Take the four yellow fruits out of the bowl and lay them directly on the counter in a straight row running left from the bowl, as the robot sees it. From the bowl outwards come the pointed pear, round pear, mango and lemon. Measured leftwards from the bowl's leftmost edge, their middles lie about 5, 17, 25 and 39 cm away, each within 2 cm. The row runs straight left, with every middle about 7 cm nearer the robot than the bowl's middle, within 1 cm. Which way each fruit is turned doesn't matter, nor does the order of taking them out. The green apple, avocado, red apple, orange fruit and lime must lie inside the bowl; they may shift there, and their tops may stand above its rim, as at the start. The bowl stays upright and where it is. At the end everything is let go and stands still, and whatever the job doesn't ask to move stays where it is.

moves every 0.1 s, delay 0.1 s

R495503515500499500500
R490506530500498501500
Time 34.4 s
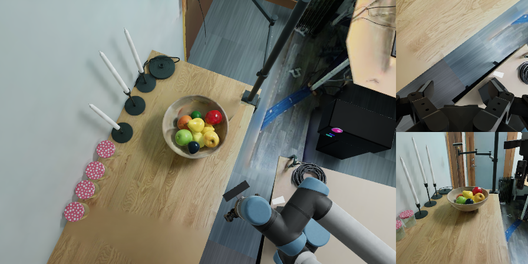C575 R545762244501600500585499553085

R483510553501492503500
R477514571502486505500
R473517585503480507500
R470519594503475509500
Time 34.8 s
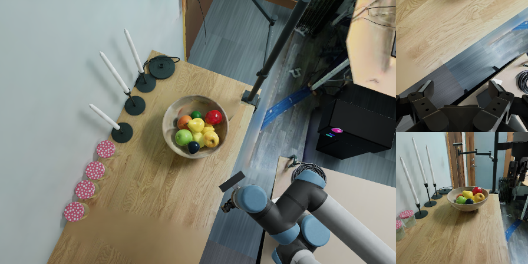C575 R541764255499600501582500558085

R468521599504472510500
R468522601504470510500
R467523602504469511500
R467524602504469511500
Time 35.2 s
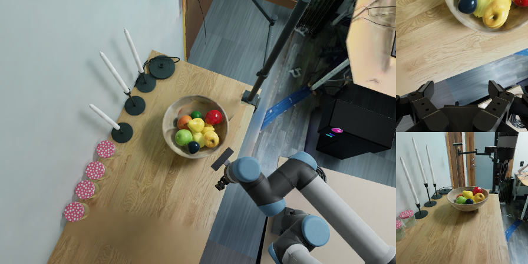C575 R533768278490599503567504574085

R467525602504469511500
R467525602504469511500
R467527602505469511500
R467528601505469511500
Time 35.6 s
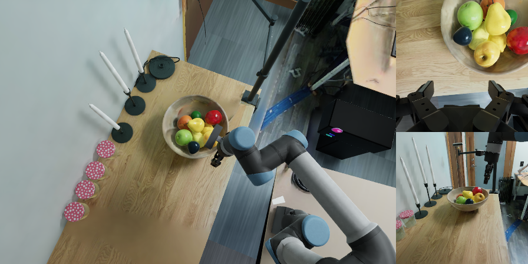C575 R525774302481598502544507589085

R467531599504470510500
R467533598504472510500
R470536585503478508500
R473538572502484506500
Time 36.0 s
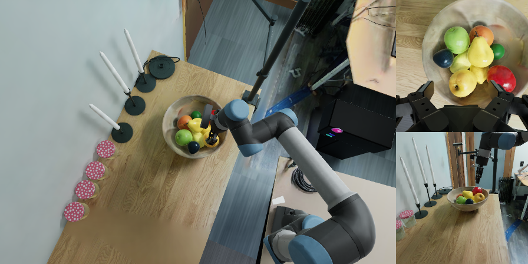C575 R518780324473596500523506597085

R481530550501490503500
R488522531501495502500
R494513517
R497508508
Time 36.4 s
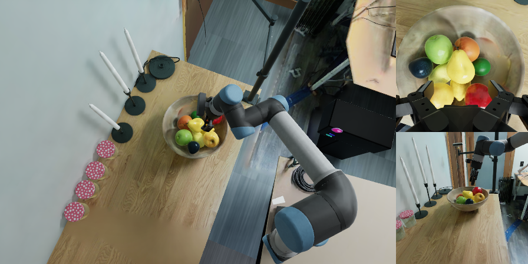C575 R512788340468595498510505599085

R499504504
R500503502
hold
hold
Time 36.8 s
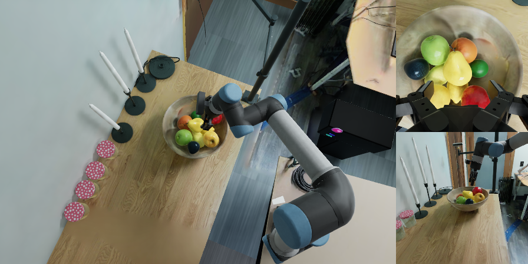C575 R511789342468595498509505599085

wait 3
R497511496499501503500
R494523493499502506500
R490536491499502508500
R486546489499503509500
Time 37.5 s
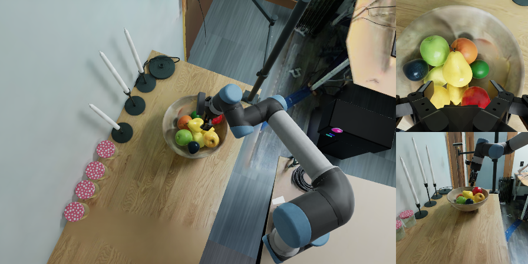C575 R510791341466594498510506599085

R484548491499502507500
R483548493499501505500
R485541495499501503500
R486535495
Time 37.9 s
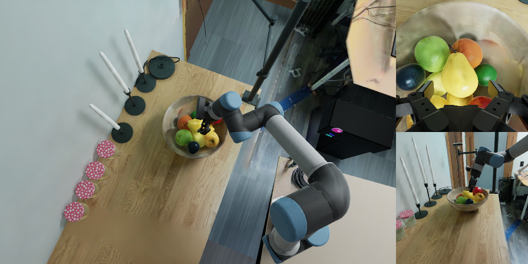C575 R507802340460592498511507599085

R487529496
R488526496
R491520497
R493515497
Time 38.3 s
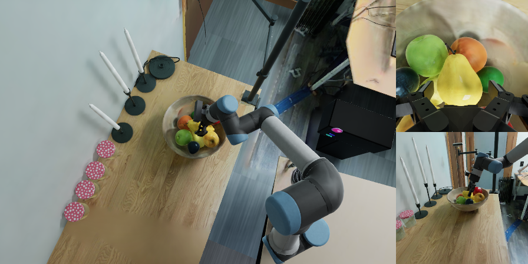C575 R504809339459591498512507599085

R496508497500499500460
R498503497500499500460
R499500497500499500460
R500499497
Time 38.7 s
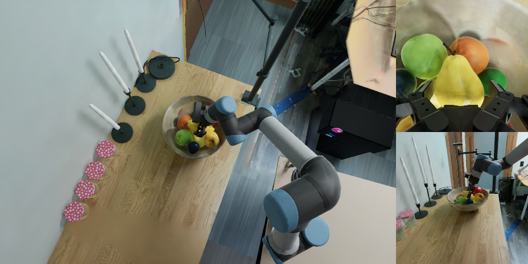C575 R503812339459591498511507599080

R500499497500500500460
R500499497500500500460
R500499497500500500460
R500499497500500500460
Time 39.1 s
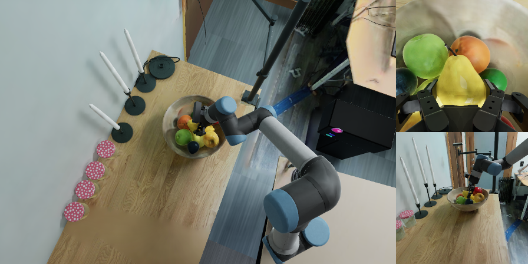C575 R503811339459591498511507599067

R500499498
hold
hold
hold
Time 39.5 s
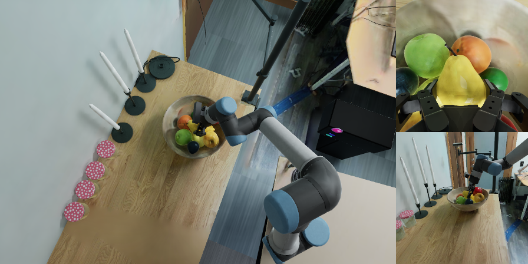C575 R503811339459591498511507599067

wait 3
R501492500
R503485500
R504473493499502499490
R505463486498503498490
R504458468495511493490
R503456450492518489490
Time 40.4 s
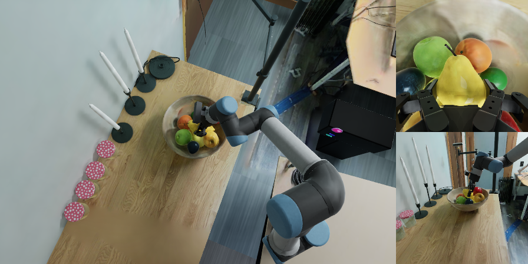C575 R504807337459591498512508599067

R502460434489525484490
R501465422487530482490
R501474415485533480490
R501482410485534479490
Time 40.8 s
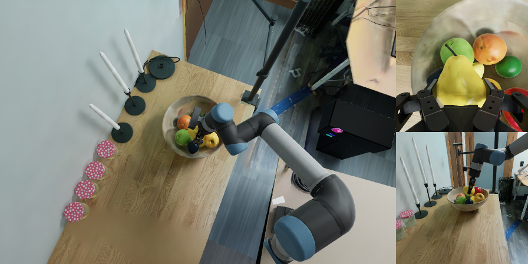C575 R504796323470595496531514594067

R501495408484535479490
R501505408484535478490
R501522413484535478490
R501536418484535478490
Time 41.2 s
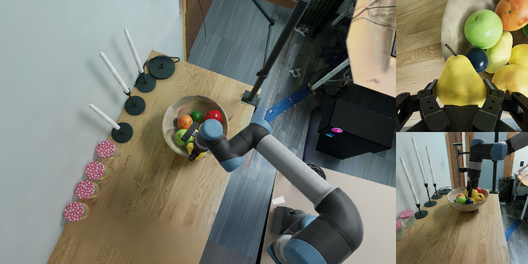C575 R504794301485598490559517579067

R501553431485534478490
R501567443485533479490
R501570460488527483490
R501570473491520487490
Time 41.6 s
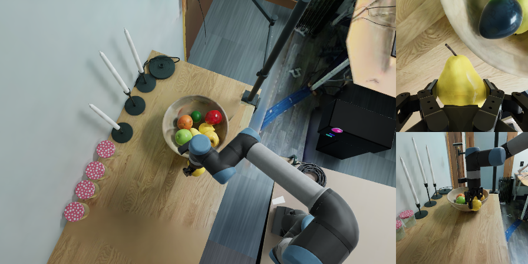C575 R504804284498598480582514556067

R501553484494513492490
R501536491497507495490
R501521495498504497490
R501512497
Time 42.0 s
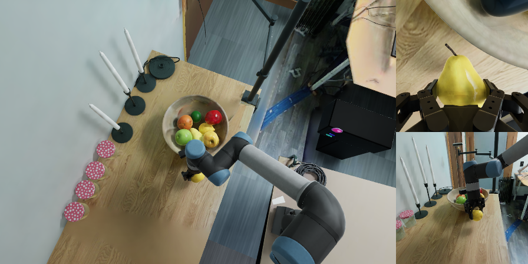C575 R504817279503597474589509544067

R501507499
R500505499
R500503500
hold
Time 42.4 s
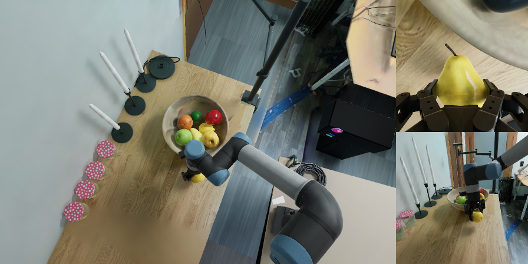C575 R504819278503596474590508543067

hold
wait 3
R499507500499500500490
R499515500498501499490
R499519500
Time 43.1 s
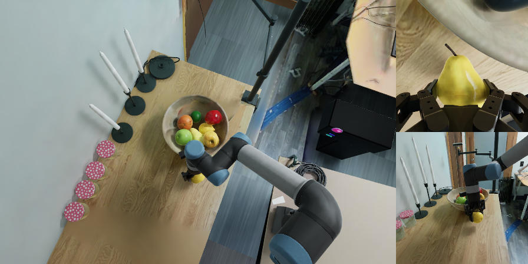C575 R504820278504596473590508543067

R499521500
R500520501
R500519501
R500515501
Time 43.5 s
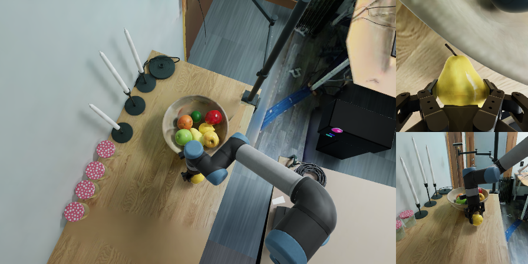C575 R504824278504596472590508542067

R501511500
R501507500500501499518
R501504500500501499518
R501503500500501499518
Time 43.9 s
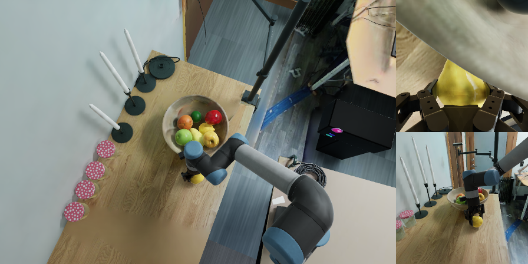C575 R504828278504596472590508542067

R501502500500501500518
R501501500500500500518
hold
hold
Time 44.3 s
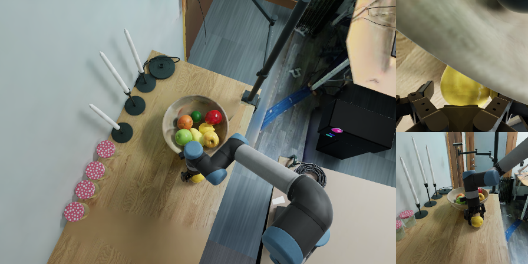C575 R504828278505596472591508541085

hold
R499485505
R499471509
R498447515499500499500
R498428521499499498500
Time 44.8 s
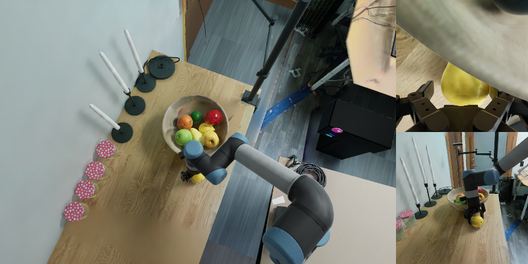C575 R504826279505596471591508542085

R501415530498498496500
R504407538498497494500
R509410551498496493500
R514414562497496492500
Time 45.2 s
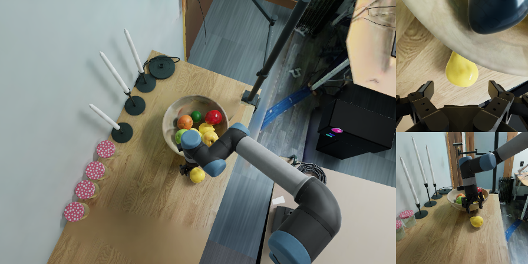C575 R504808285508595470590506543085

R520429575497496492500
R525444584497496492500
R529467590497496492500
R532486593497496492500
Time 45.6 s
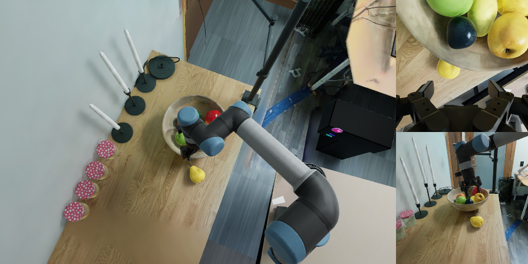C575 R508791302516593468589501546085

R531507580498496494500
R528523565498497495500
R520522544499498497500
R513517527
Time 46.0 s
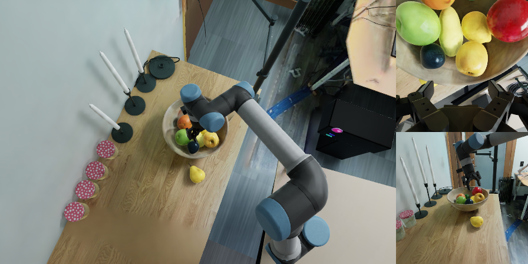C575 R515791321522592467587497549085

R507510515
R504504508
R502502504
R501500502
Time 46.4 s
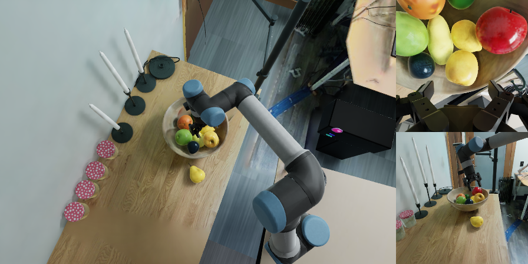C575 R518794326523591466587496549085

hold
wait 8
R501509495
R504519492
R506529488
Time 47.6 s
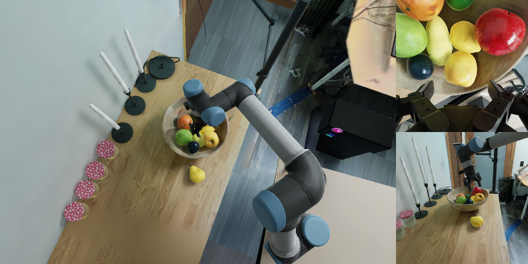C575 R518795326523591467587496549085

R509537485
R509537485
R509535486
R508530488
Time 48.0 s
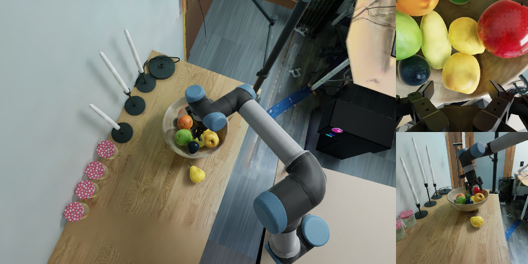C575 R520802324523591467587496549085

R507526490
R506523491
R506521492
R504517494
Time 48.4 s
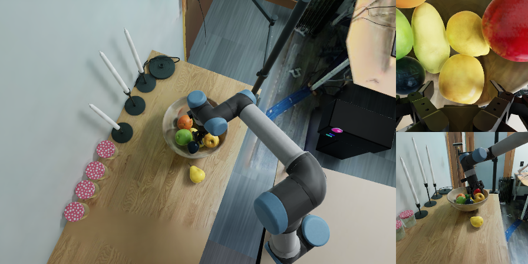C575 R521809321523591467587496549085

R503512495
R502507497500499500460
R501503499500499500460
R501500499500499500460
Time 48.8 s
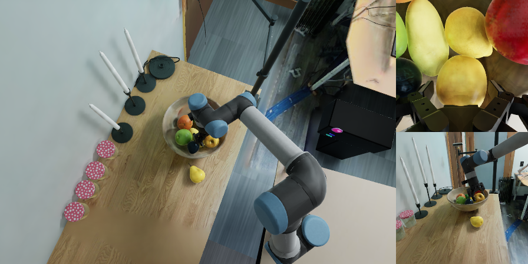C575 R522812320523591467587496549085

R500499500
R500499500500499500460
R500499500500500500460
R500499500500500500460
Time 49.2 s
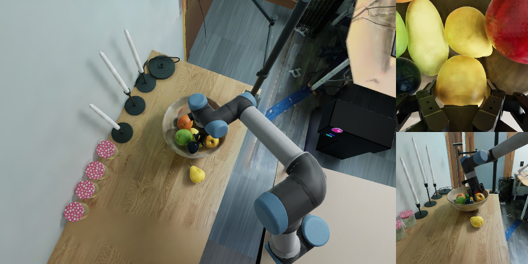C575 R522812320523592467587496550069

R501500500500500500460
R500492500
R499484500
R498469498
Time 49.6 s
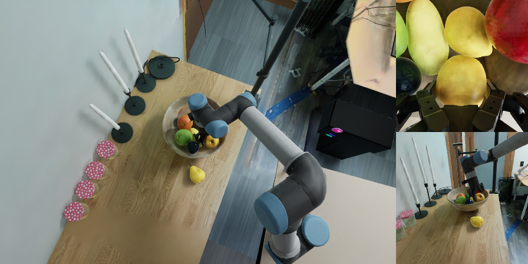C575 R522811320523592467587496550069

R496457496501499501490
R488449478504498506490
R481445460506497511490
R474454439509495515490
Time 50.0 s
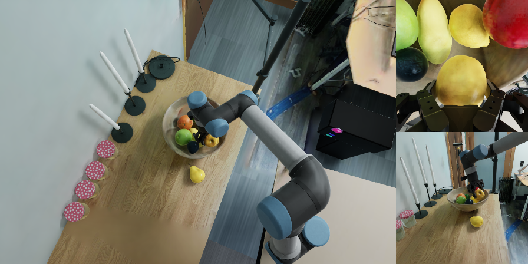C575 R521804319523592467587496550069

R469465422511494519490
R466481412512493521490
R464493405513493522490
R464506403513493523490
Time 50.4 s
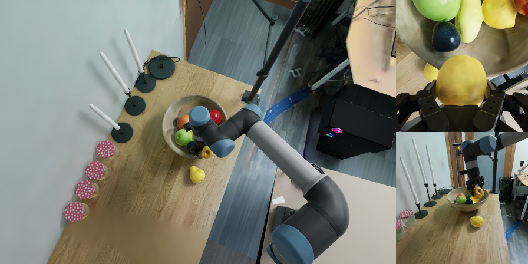C575 R513793302510597477584504554069

R464515402513493523490
R465526403513493523490
R466534405513493523490
R469545412513493522490
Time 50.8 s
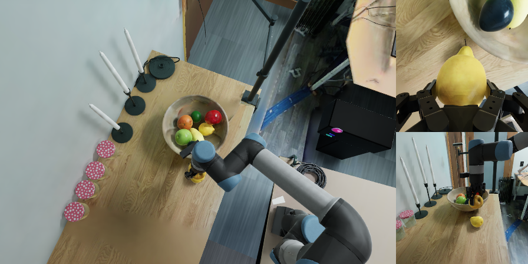C575 R504796279492599488579514560069

R472555418512494521490
R479559435510495517490
R485561451507496513490
R491547468504498508490
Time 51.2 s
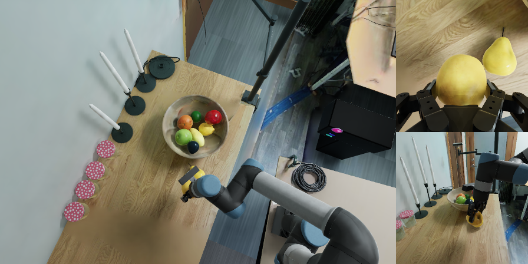C575 R497807260475597498573520566069

R496533481502499504490
R499520489
R500512494
R501507497
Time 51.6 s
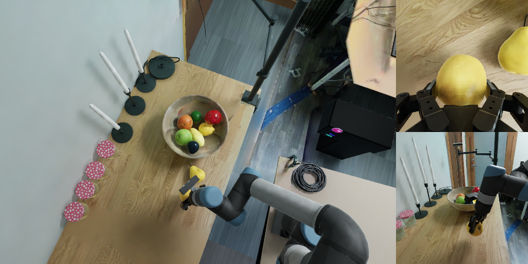C575 R495816254470595500571522567069

R501505498
R501504499
R501502499
hold
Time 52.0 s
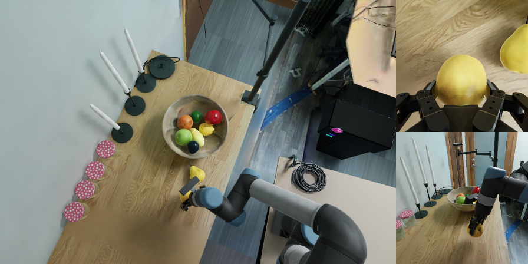C575 R495817253470595500571522567069

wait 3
R500508500
R500516500
R500520500501500501490
R500522500
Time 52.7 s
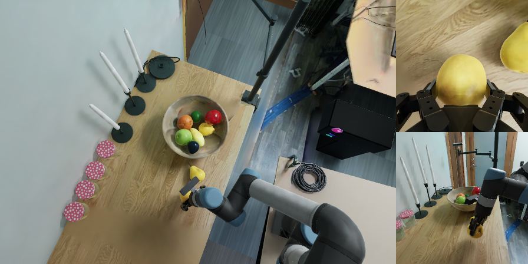C575 R495819253470595500571522567069

R500521500
R500519500
R500514500
R500510500
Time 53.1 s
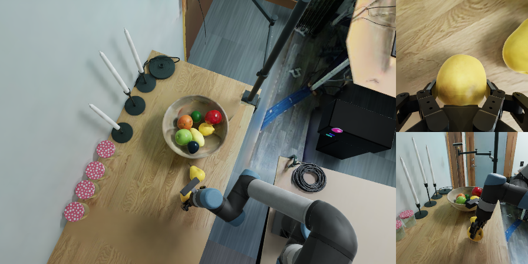C575 R495824253470595501571522567069

R500506500500501500516
R500504500500501500516
R500502500500501500516
R500501500500500500516
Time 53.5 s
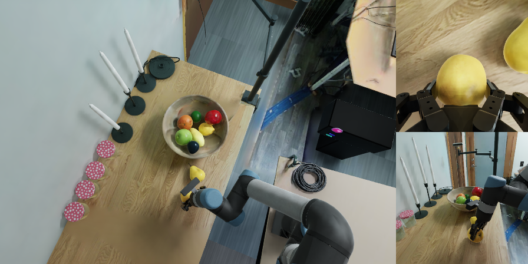C575 R496826253470595501571522567069

R500501500500500500516
R500500500
hold
hold
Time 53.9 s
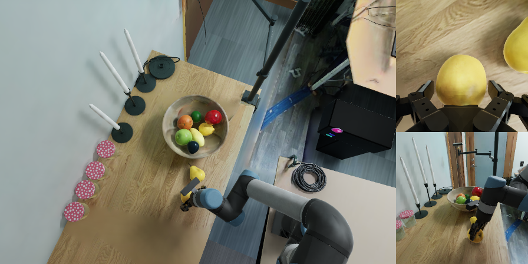C575 R496826253470595501571522567084

R504486500
R508471500
R511455517498505498500
R512443534495510495500
R510440556492518492500
R509440572489524489500
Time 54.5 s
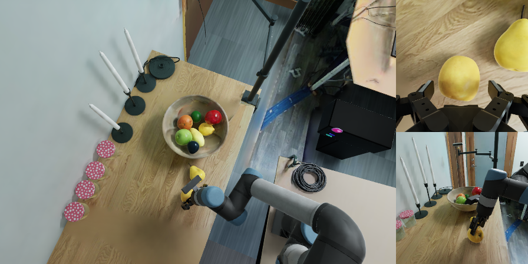C575 R498818256472596500574522564084

R507444584487529487493
R507447591486532486493
R506452596486533485490
R506456599486534485490
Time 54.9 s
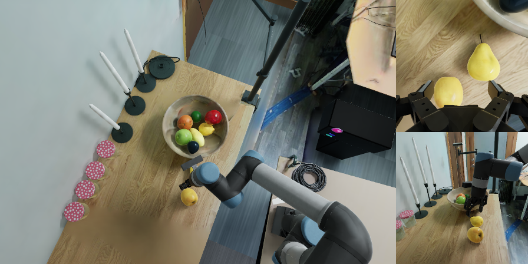C575 R499805275481598496588519544082

R505462600486533485491
R505467601486533485494
R504481590489526488495
R504493579491520491500
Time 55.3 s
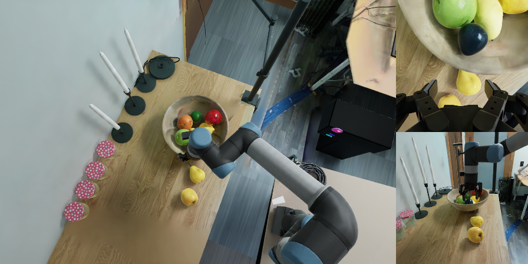C575 R500796298491599488598511517073

R503499556494513494500
R503502536497508497500
R502501521498504498500
R501500511
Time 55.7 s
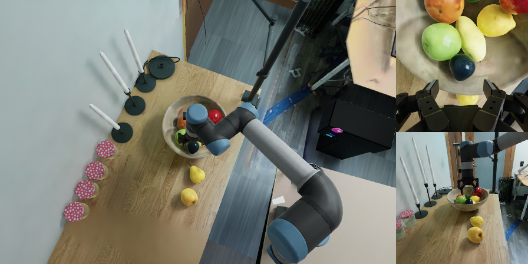C575 R501795313495598483600505503070

R501499506
R501499504
R501499503
hold
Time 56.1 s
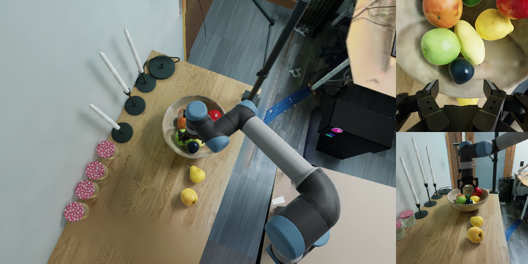C575 R501795315496598482600505502070

hold
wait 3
R499510496504499497500
R497520494507499494500
R497532492507499494500
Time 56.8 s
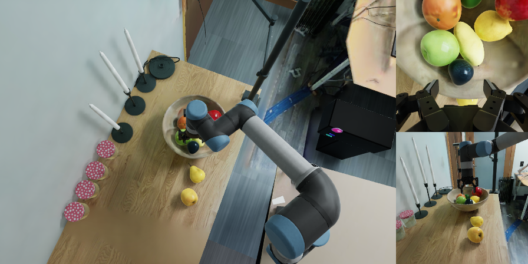C575 R501795315497598483600504502070

R497540490506499495500
R497541491504499497500
R498539492
R499534493
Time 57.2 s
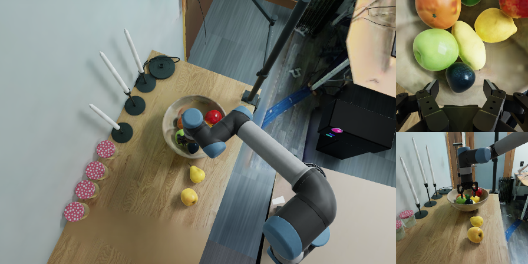C575 R500803314501599488600499503070

R499529494
R500526495
R500524495
R500519495
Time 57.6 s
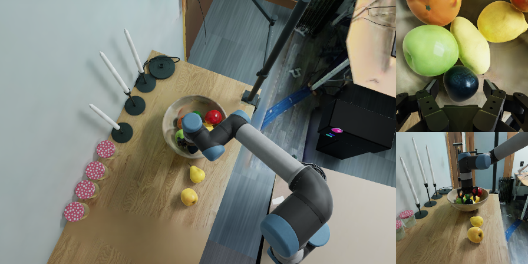C575 R500810313501599489600499503070

R499514496
R499508497499500500460
R499503497499500500460
R499500498499500500460
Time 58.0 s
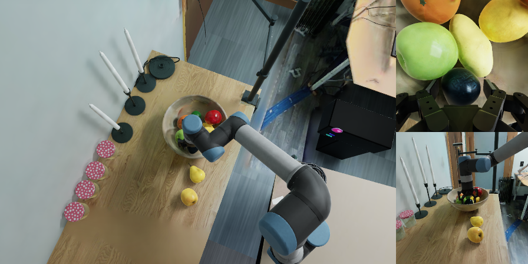C575 R500814312501599489600499503070

R499499498
R499498498500500500460
R499499498500500500460
R499499499500500500460
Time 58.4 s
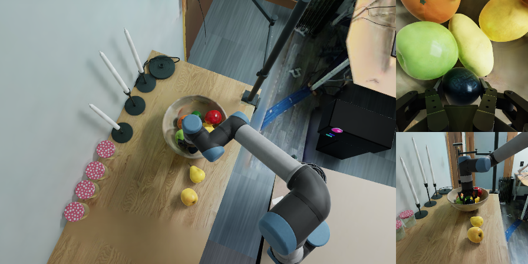C575 R500814312501599488600499503053

R499499499500500500460
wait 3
R500492499
R500484499
R500470499
R500458500500499500490
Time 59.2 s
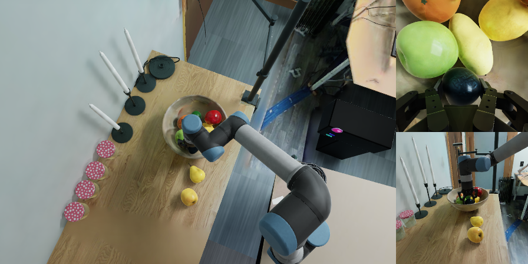C575 R500812312502599488600499503053

R498448517501494500490
R497441533502490501490
R496450557503484501490
R495460576503480501490
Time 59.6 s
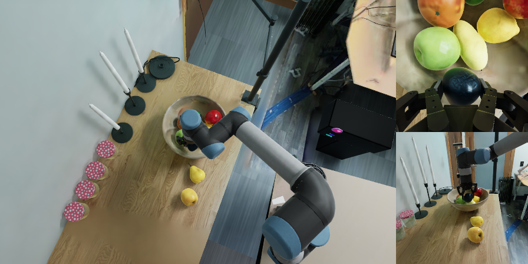C575 R500801315502599489600499507053

R495478590504478501490
R494492598504477501490
R494508600504476501490
R495519600503476501490
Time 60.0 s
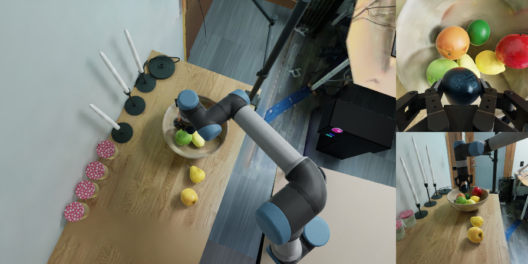C575 R498794334502600492597499524053

R496529585503481500490
R497537571502485500490
R499531549501491500490
R501523531501495500490
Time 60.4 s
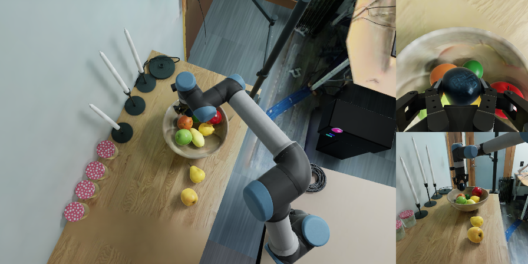C575 R496799355503600495591499540053

R501514518
R502508510
R502505506
R502504504
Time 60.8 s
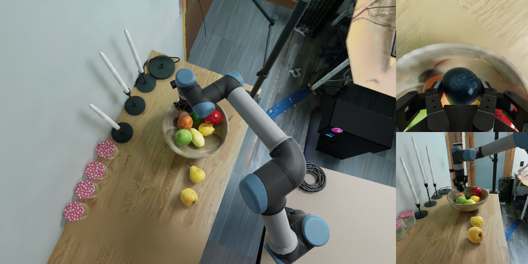C575 R496803360503600496590499543053

R502503504
R501502502
hold
hold
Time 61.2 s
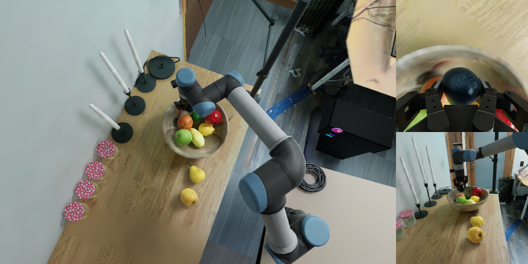C575 R496804361503600496590499543053

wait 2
R499507498497499498490
R498514497494499497490
R498518497493498497490
R497520496493498497490
R496519496495499498490
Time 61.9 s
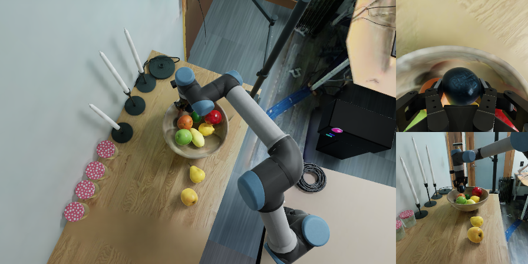C575 R496806361505600494590499544053

R496518496497499499490
R496513496
R497509497
R497506497499500500520
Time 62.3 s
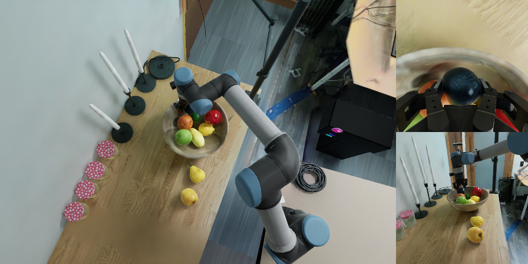C575 R496811361506599490590499545053

R498504497499500500520
R498503497500500499520
R499501498500500499520
R499500498500500499519
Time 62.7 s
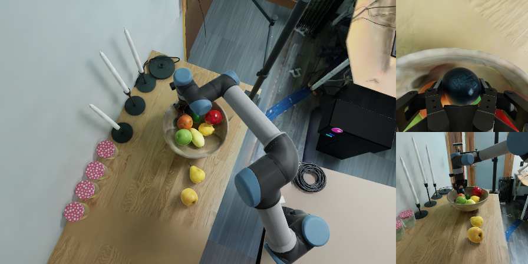C575 R495812360506599489589499545060

R500500499500500500506
hold
hold
hold
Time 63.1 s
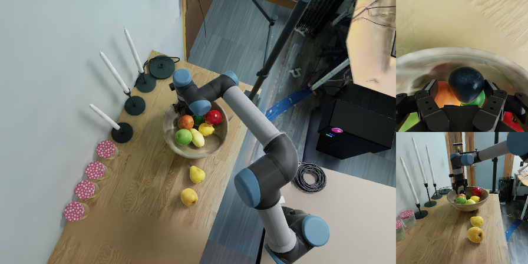C575 R495812360507599489589499545072

R500498501
R500498501
R500498501
R501498501
R501498501
R501498501
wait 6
R499488501
R498475502
R504463488503500502500
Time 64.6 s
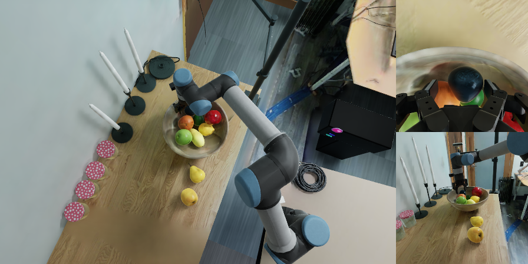C575 R495811360506599489589499545072

R509455473505500504500
R517459452509501506500
R523465435512502509500
R527476422514502510500
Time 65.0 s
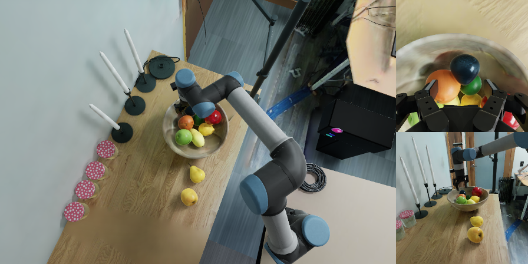C575 R496803357504600492590500544072

R529485415515502511500
R530495412515502511500
R530503412515502511500
R525514425512501509500
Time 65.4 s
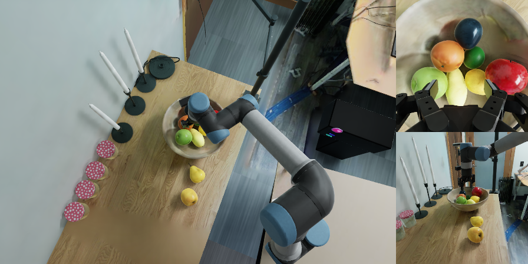C575 R504797336495600505590502543072

R521522437509501507500
R514520457506500505500
R508515473503500503500
R504509485
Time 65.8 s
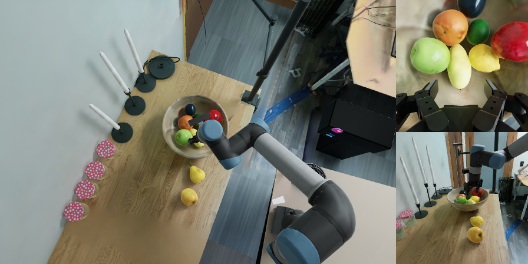C575 R510801321489598514591504542072

R501505492
R499503495
R499502497
R498501498
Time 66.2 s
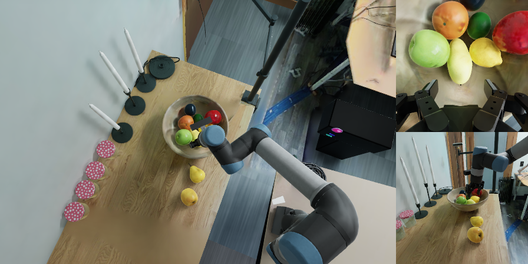C575 R510802318488598515591505542072

hold
hold
hold
hold
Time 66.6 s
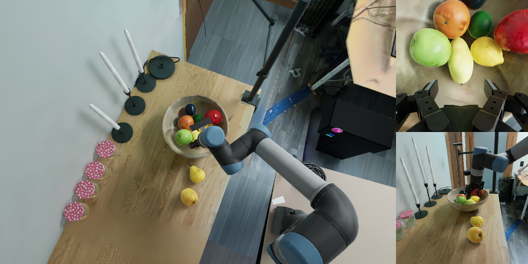C575 R510803318487598515590505542072

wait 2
R499511502502500501500
R499521503503501503500
R497533505503501503500
R496542505502501502500
R496542506
R496540506
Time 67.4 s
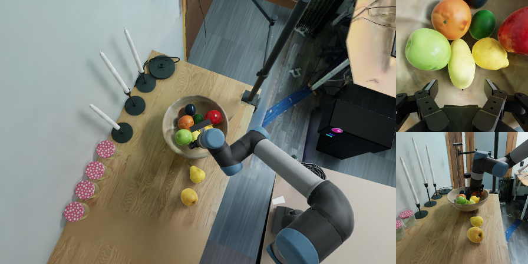C575 R509809319485597517591506542072

R497534505
R498530504
R498526503
R498524503
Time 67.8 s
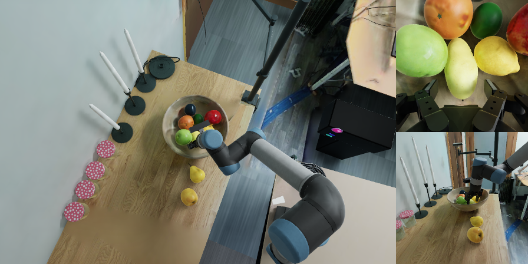C575 R508817320485597518591506542072

R499519502
R499514501
R500508500500500500460
R501504499500500500460
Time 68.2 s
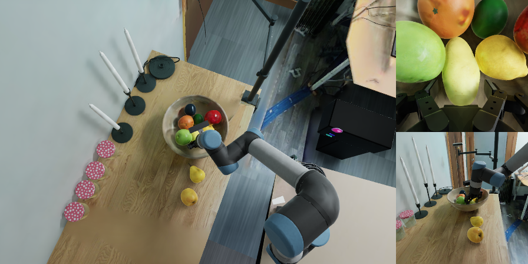C575 R507821321485597518591506542072

R502501499500500500460
R502499498
R502499499500500500460
R502500499500500500460
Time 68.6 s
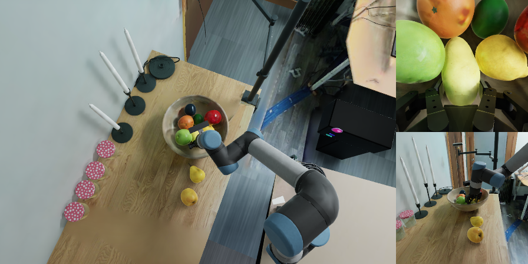C575 R507822321485597518591506542051

R502500499500500500460
R502500499500500500460
R502500499500500500460
hold
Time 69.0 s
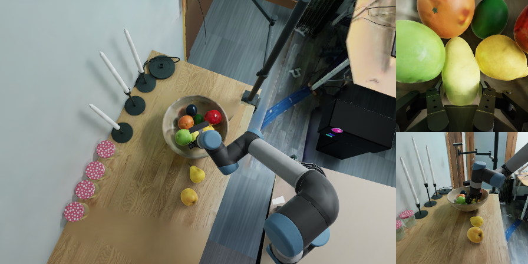C575 R507822321485597518591506542050

hold
hold
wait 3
R503493500
R505485499
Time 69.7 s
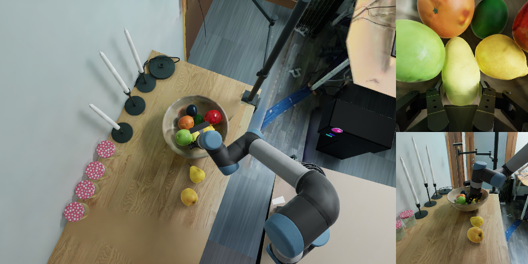C575 R508821321485597518591507542050

R511471498
R515458498
R517440490499498500490
R517427483499497501490
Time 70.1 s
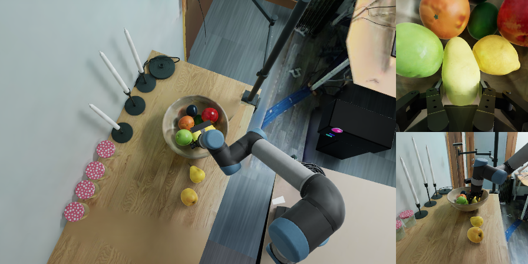C575 R510816320485597518591506542050

R509429460497494503490
R500435440495491505490
R491450421493489506490
R484464408492487507490
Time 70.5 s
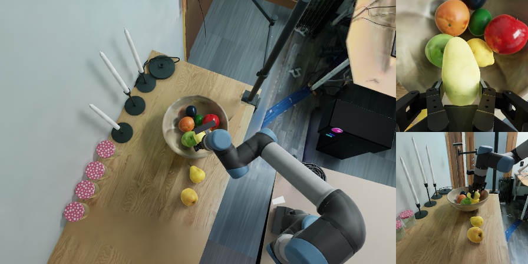C575 R513800312483597514589509545050

R479478400491485507490
R476488396490485507490
R474498394490484507490
R472504393490484507490
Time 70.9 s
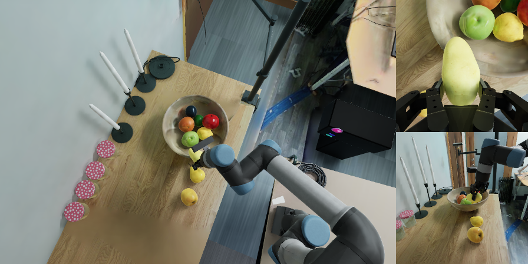C575 R508793290476597505582518554050

R472511394490484508490
R471516394490485508490
R472523396490485508490
R472529398490485508490
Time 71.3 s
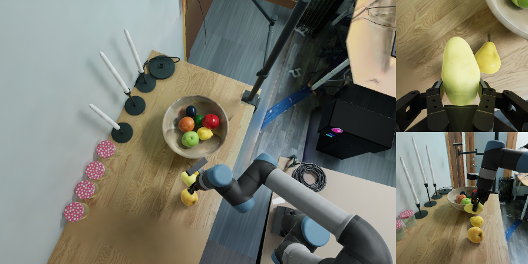C575 R502796264470595493573527562050

R473539403491485507490
R474547408491486507490
R479553427493489505490
R484557443495492504490
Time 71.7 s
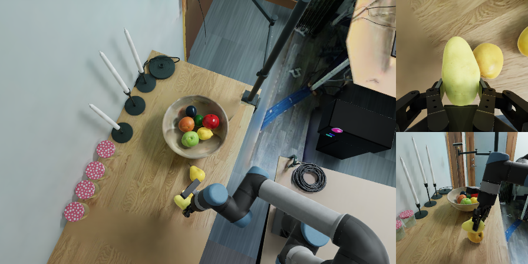C575 R495805241466592482564537568050

R490544463497495502490
R494530478499497501490
R497517487
R498509493
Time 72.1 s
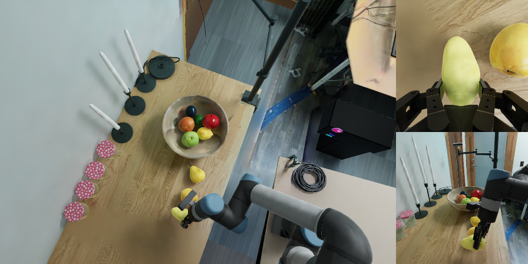C575 R492816231465591477559540570050

R499504496
R499502498
R499501498
hold
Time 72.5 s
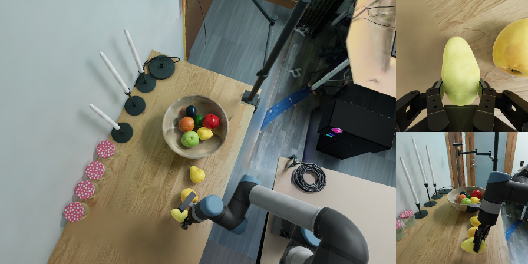C575 R492817230465591477559540570050

hold
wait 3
R499507501500499499490
R499515502501498499490
R499519502501498498490
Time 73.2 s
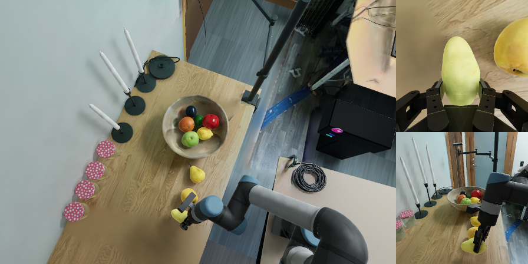C575 R492818229465591477559540570050

R499521502502498498490
R499520501
R499518501
R500513500
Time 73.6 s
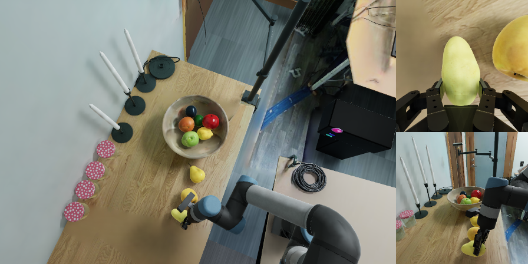C575 R492823230467592478558538572050

R500509500
R500506500500499500535
R500504500500499500535
R501503500500499500535
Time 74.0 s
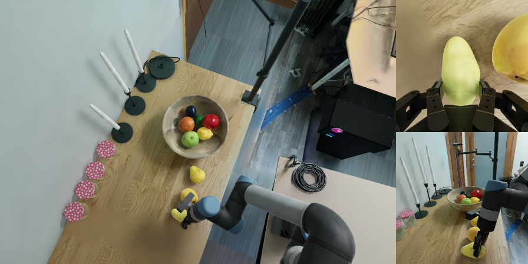C575 R492825230468592478558538572050

R501502500500500500535
R501501500500500500534
R500500500500500500519
R500500500500500500506
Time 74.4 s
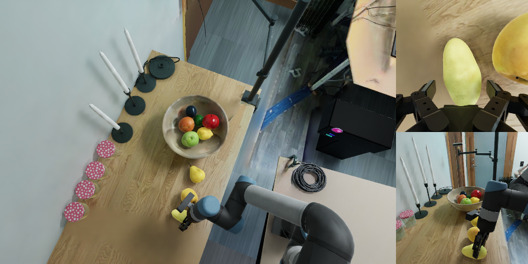C575 R492826230468592478558538573082

hold
hold
hold
hold
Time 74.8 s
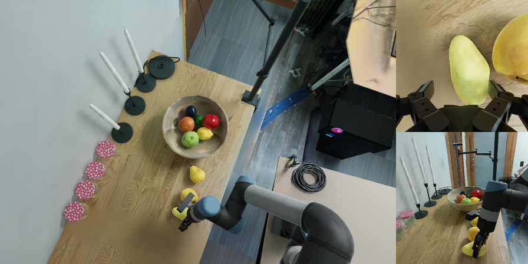C575 R492826230468592478558538573085

hold
R505487503
R509474506
R514456518502498500500
R518443528504495499500
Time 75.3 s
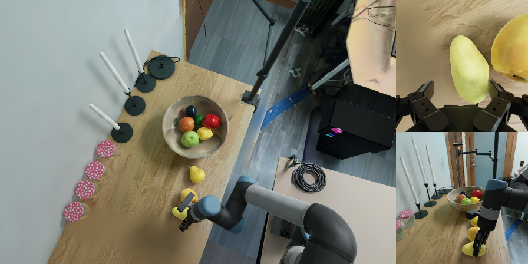C575 R493823230468592478558538573085

R520440547509488497500
R521441563513482496500
R521449577517477494500
R521455586519474493500
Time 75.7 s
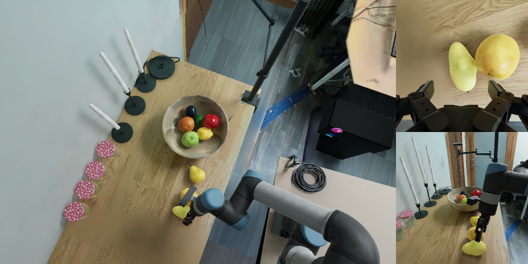C575 R497811240471594481552532579085

R520463593520472493500
R520469597521471492500
R519475599521471492500
R519480601521471492500
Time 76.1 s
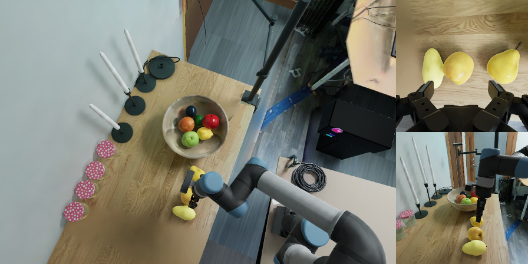C575 R502802261480598491534515593085

R518485602521471492500
R518488602521471492500
R517492603521470492500
R516495603521470492500
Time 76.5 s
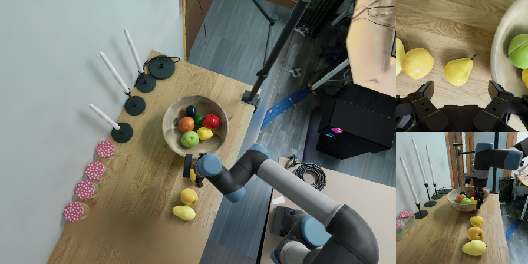C575 R506798285487599505510497599085

R515500602520472492500
R514504601519474493500
R512511588515480495500
R510517576511486496500
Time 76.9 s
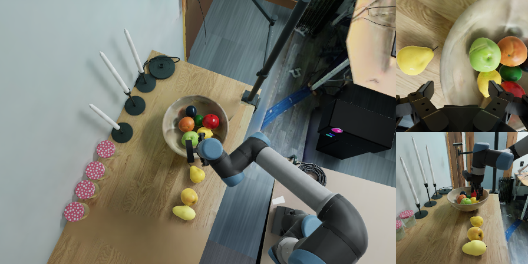C575 R510798309490598518486480597085

R507515553507492498500
R504511534504496499500
R502506520502498499500
R501503511
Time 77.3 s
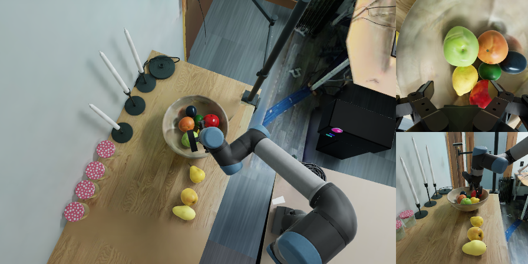C575 R512801324491597524477474594085

R500501506
R500500504
R500499502
hold
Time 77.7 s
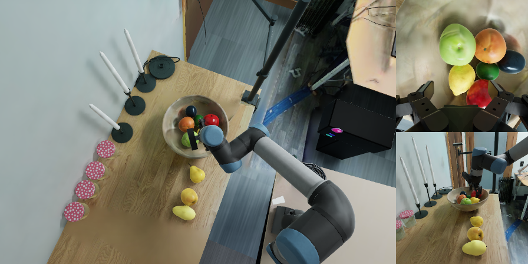C575 R512802325491597525476474593085

hold
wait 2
R500510502501500503500
R500520505501500506500
R498532508501500506500
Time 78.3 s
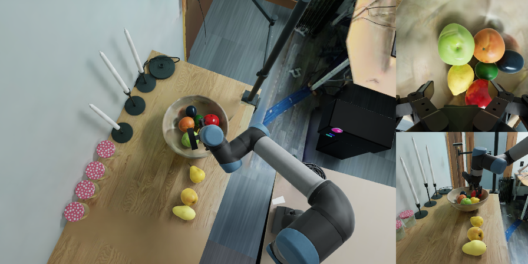C575 R512802326491596525476473593085

R498540509500500504500
R497541509
R497539508
R497534506
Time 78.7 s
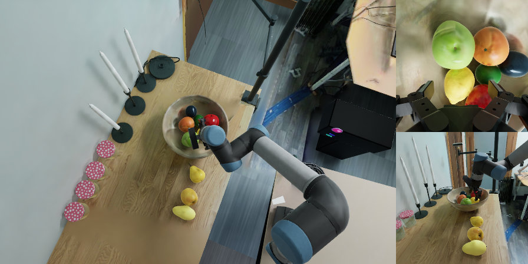C575 R511810329487596526477471593085

R497529505
R498526504
R498524504
R499519502
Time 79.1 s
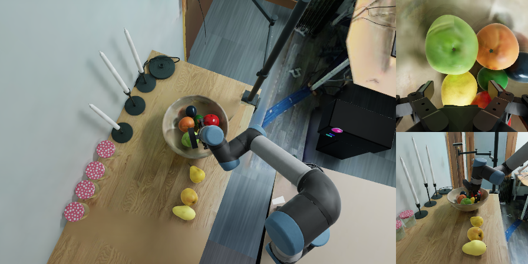C575 R510817330487596526477472593085

R499514501
R500508500500500500460
R500504499500500500460
R501501498500500500460
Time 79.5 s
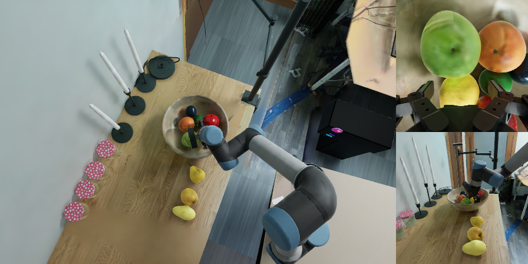C575 R510820331487596526477471593085

R501500497
R501500497499500500460
R501500497499500500460
R501501497499500500460
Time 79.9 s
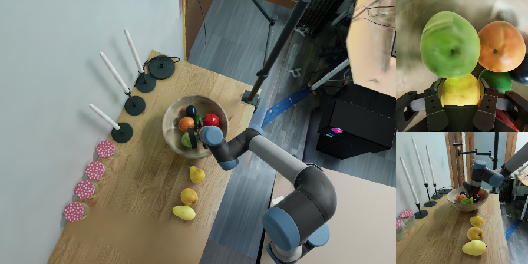C575 R510820331486596526477471593055

R501501497499500500460
R501501497499500500460
R501501498
R501501498
hold
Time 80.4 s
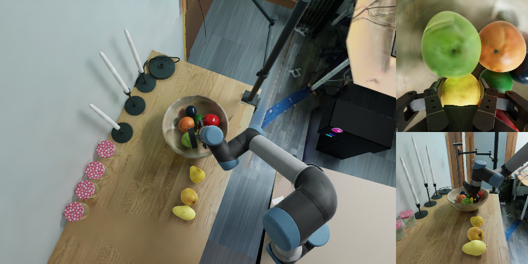C575 R510820331486596526477472593055

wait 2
R501494497
R502487494
R503474489
R504462485
R503445476
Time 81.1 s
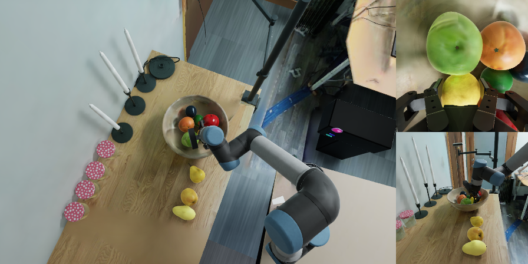C575 R511817329486596525477473593055

R503432469500500501490
R497431453499501503490
R491433438498501504490
R484445424496502506490
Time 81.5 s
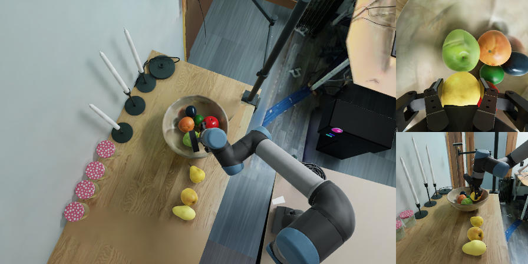C575 R511803322486596524478473594055

R479456413495502507490
R475469407495503508490
R472479403494503509490
R471488401494503509490
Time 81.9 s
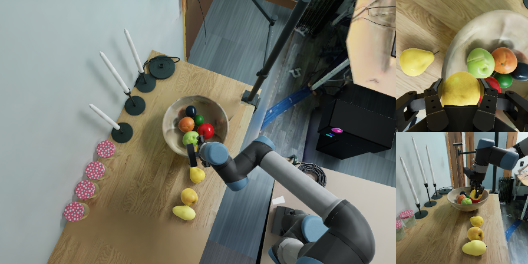C575 R507792302481596521481476595055

R470494400494503509490
R469499399494503509490
R468503399494503509490
R468506400494503509490
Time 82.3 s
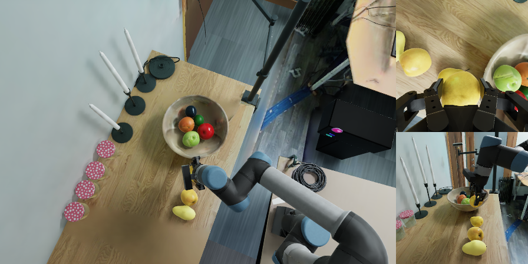C575 R500791278475595516486480597055

R468509400494503509490
R467513401494503509490
R467515401494503509490
R467519401494503509490
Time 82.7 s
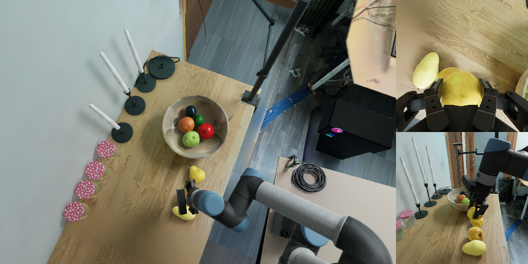C575 R492793254469594512490484598055

R467522402494503510490
R467526402494503510490
R468530403493503510490
R469535407494503508490
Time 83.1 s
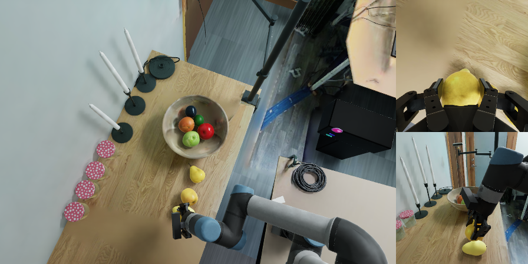C575 R484798231462592508494489599055

R470540410495502507490
R475544425496502505490
R479546438498501504490
R485535459499501503490
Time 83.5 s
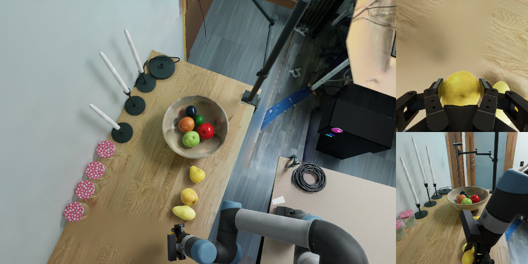C575 R478808210457590504496493600055

R490524474
R493513486
R495505493
R496502497
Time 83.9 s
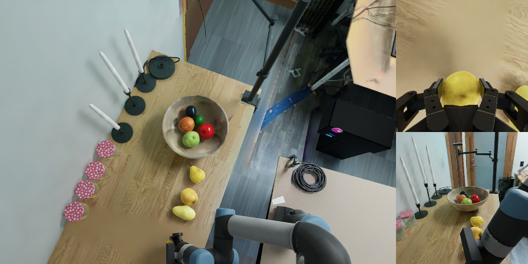C575 R476815202456590504497494600055

R496500498
R496499499
R497499500
R498499500
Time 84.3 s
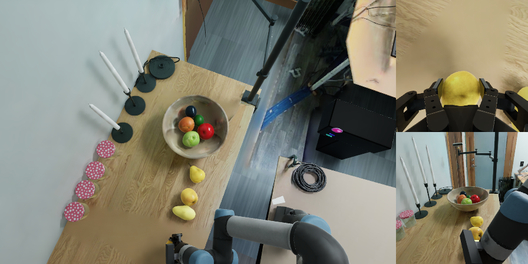C575 R475815201455589504497494600055

hold
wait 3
R502508501498500501490
R502516501497501501490
R502520502496501502490
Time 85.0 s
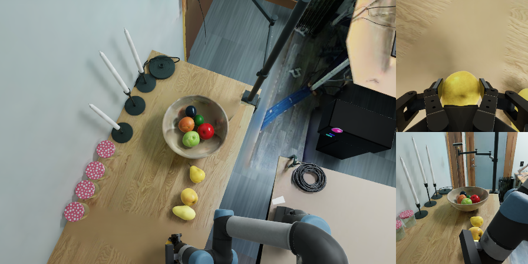C575 R474815201454589504497494600055

R502522502496502501490
R502522502497501501490
R502520502
R502516501
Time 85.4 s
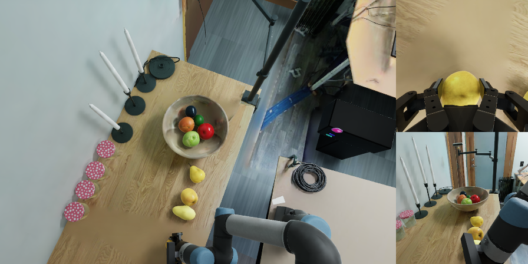C575 R475820201453588502498497600055

R502511501
R502508501500501500530
R502505501500501500530
R502504501500501500530
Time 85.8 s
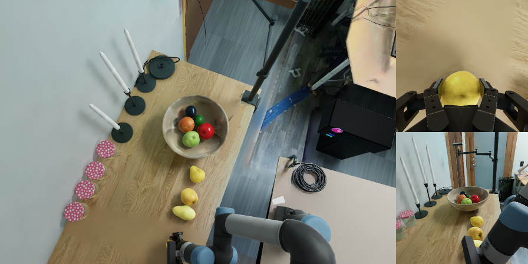C575 R475823201453588501498498600055

R502503501500500499530
R501502501500500499528
R501501501500500499515
hold
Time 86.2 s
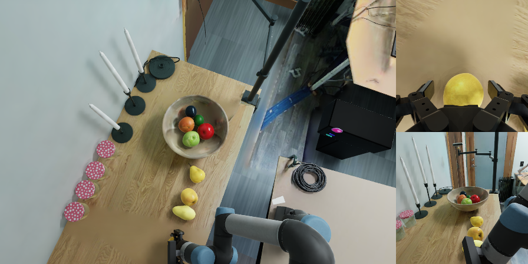C575 R475824202453588501499498600084

hold
hold
hold
R499498500
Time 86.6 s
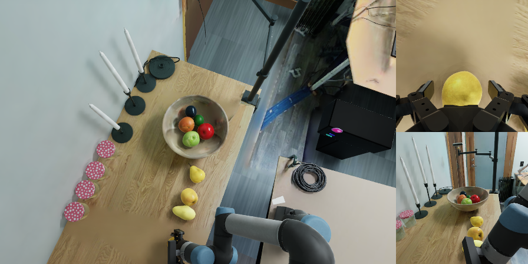C575 R475824202454589501499498600085

R499498500
R498498500
R504486500
R510475499
R515459499
R519448499
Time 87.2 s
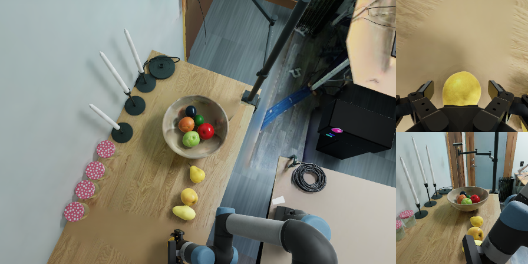C575 R476822202454589502499498600085

R517440499
R515435499
R510438499
R506442500
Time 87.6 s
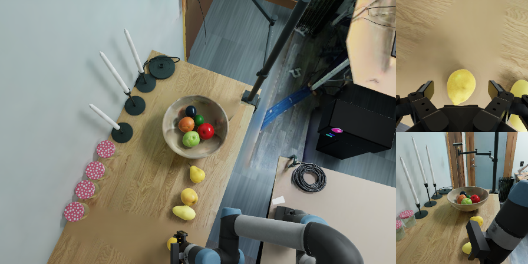C575 R480808202454589502499497600085

R504458500
R502472500
R501485500
R501492500
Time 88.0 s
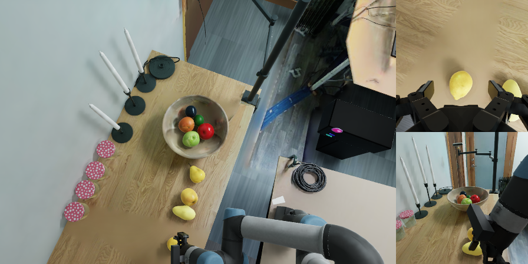C575 R481796202454589502499497600085

R500496500
R500498499
hold
hold
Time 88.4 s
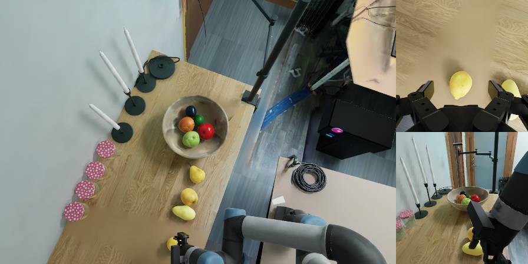C575 R481795202454589502499497600085

hold
hold
hold
hold
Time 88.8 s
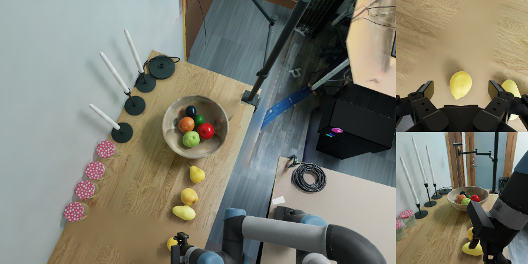C575 R481795202454589502499498600085

hold
hold
hold
hold
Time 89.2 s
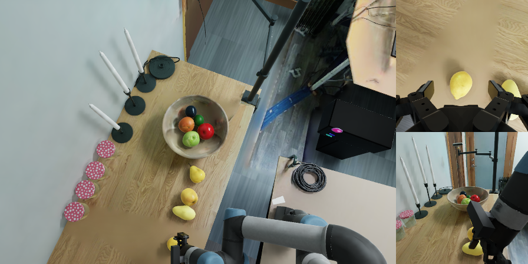C575 R481795201454589502499498600085

hold
hold
hold
hold
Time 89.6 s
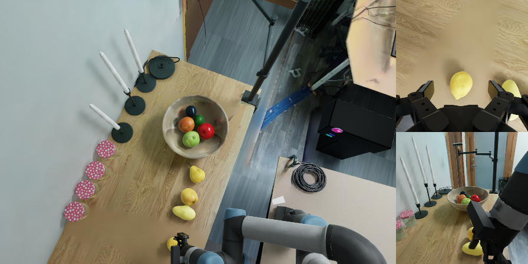C575 R481795201453589501499498600085

done
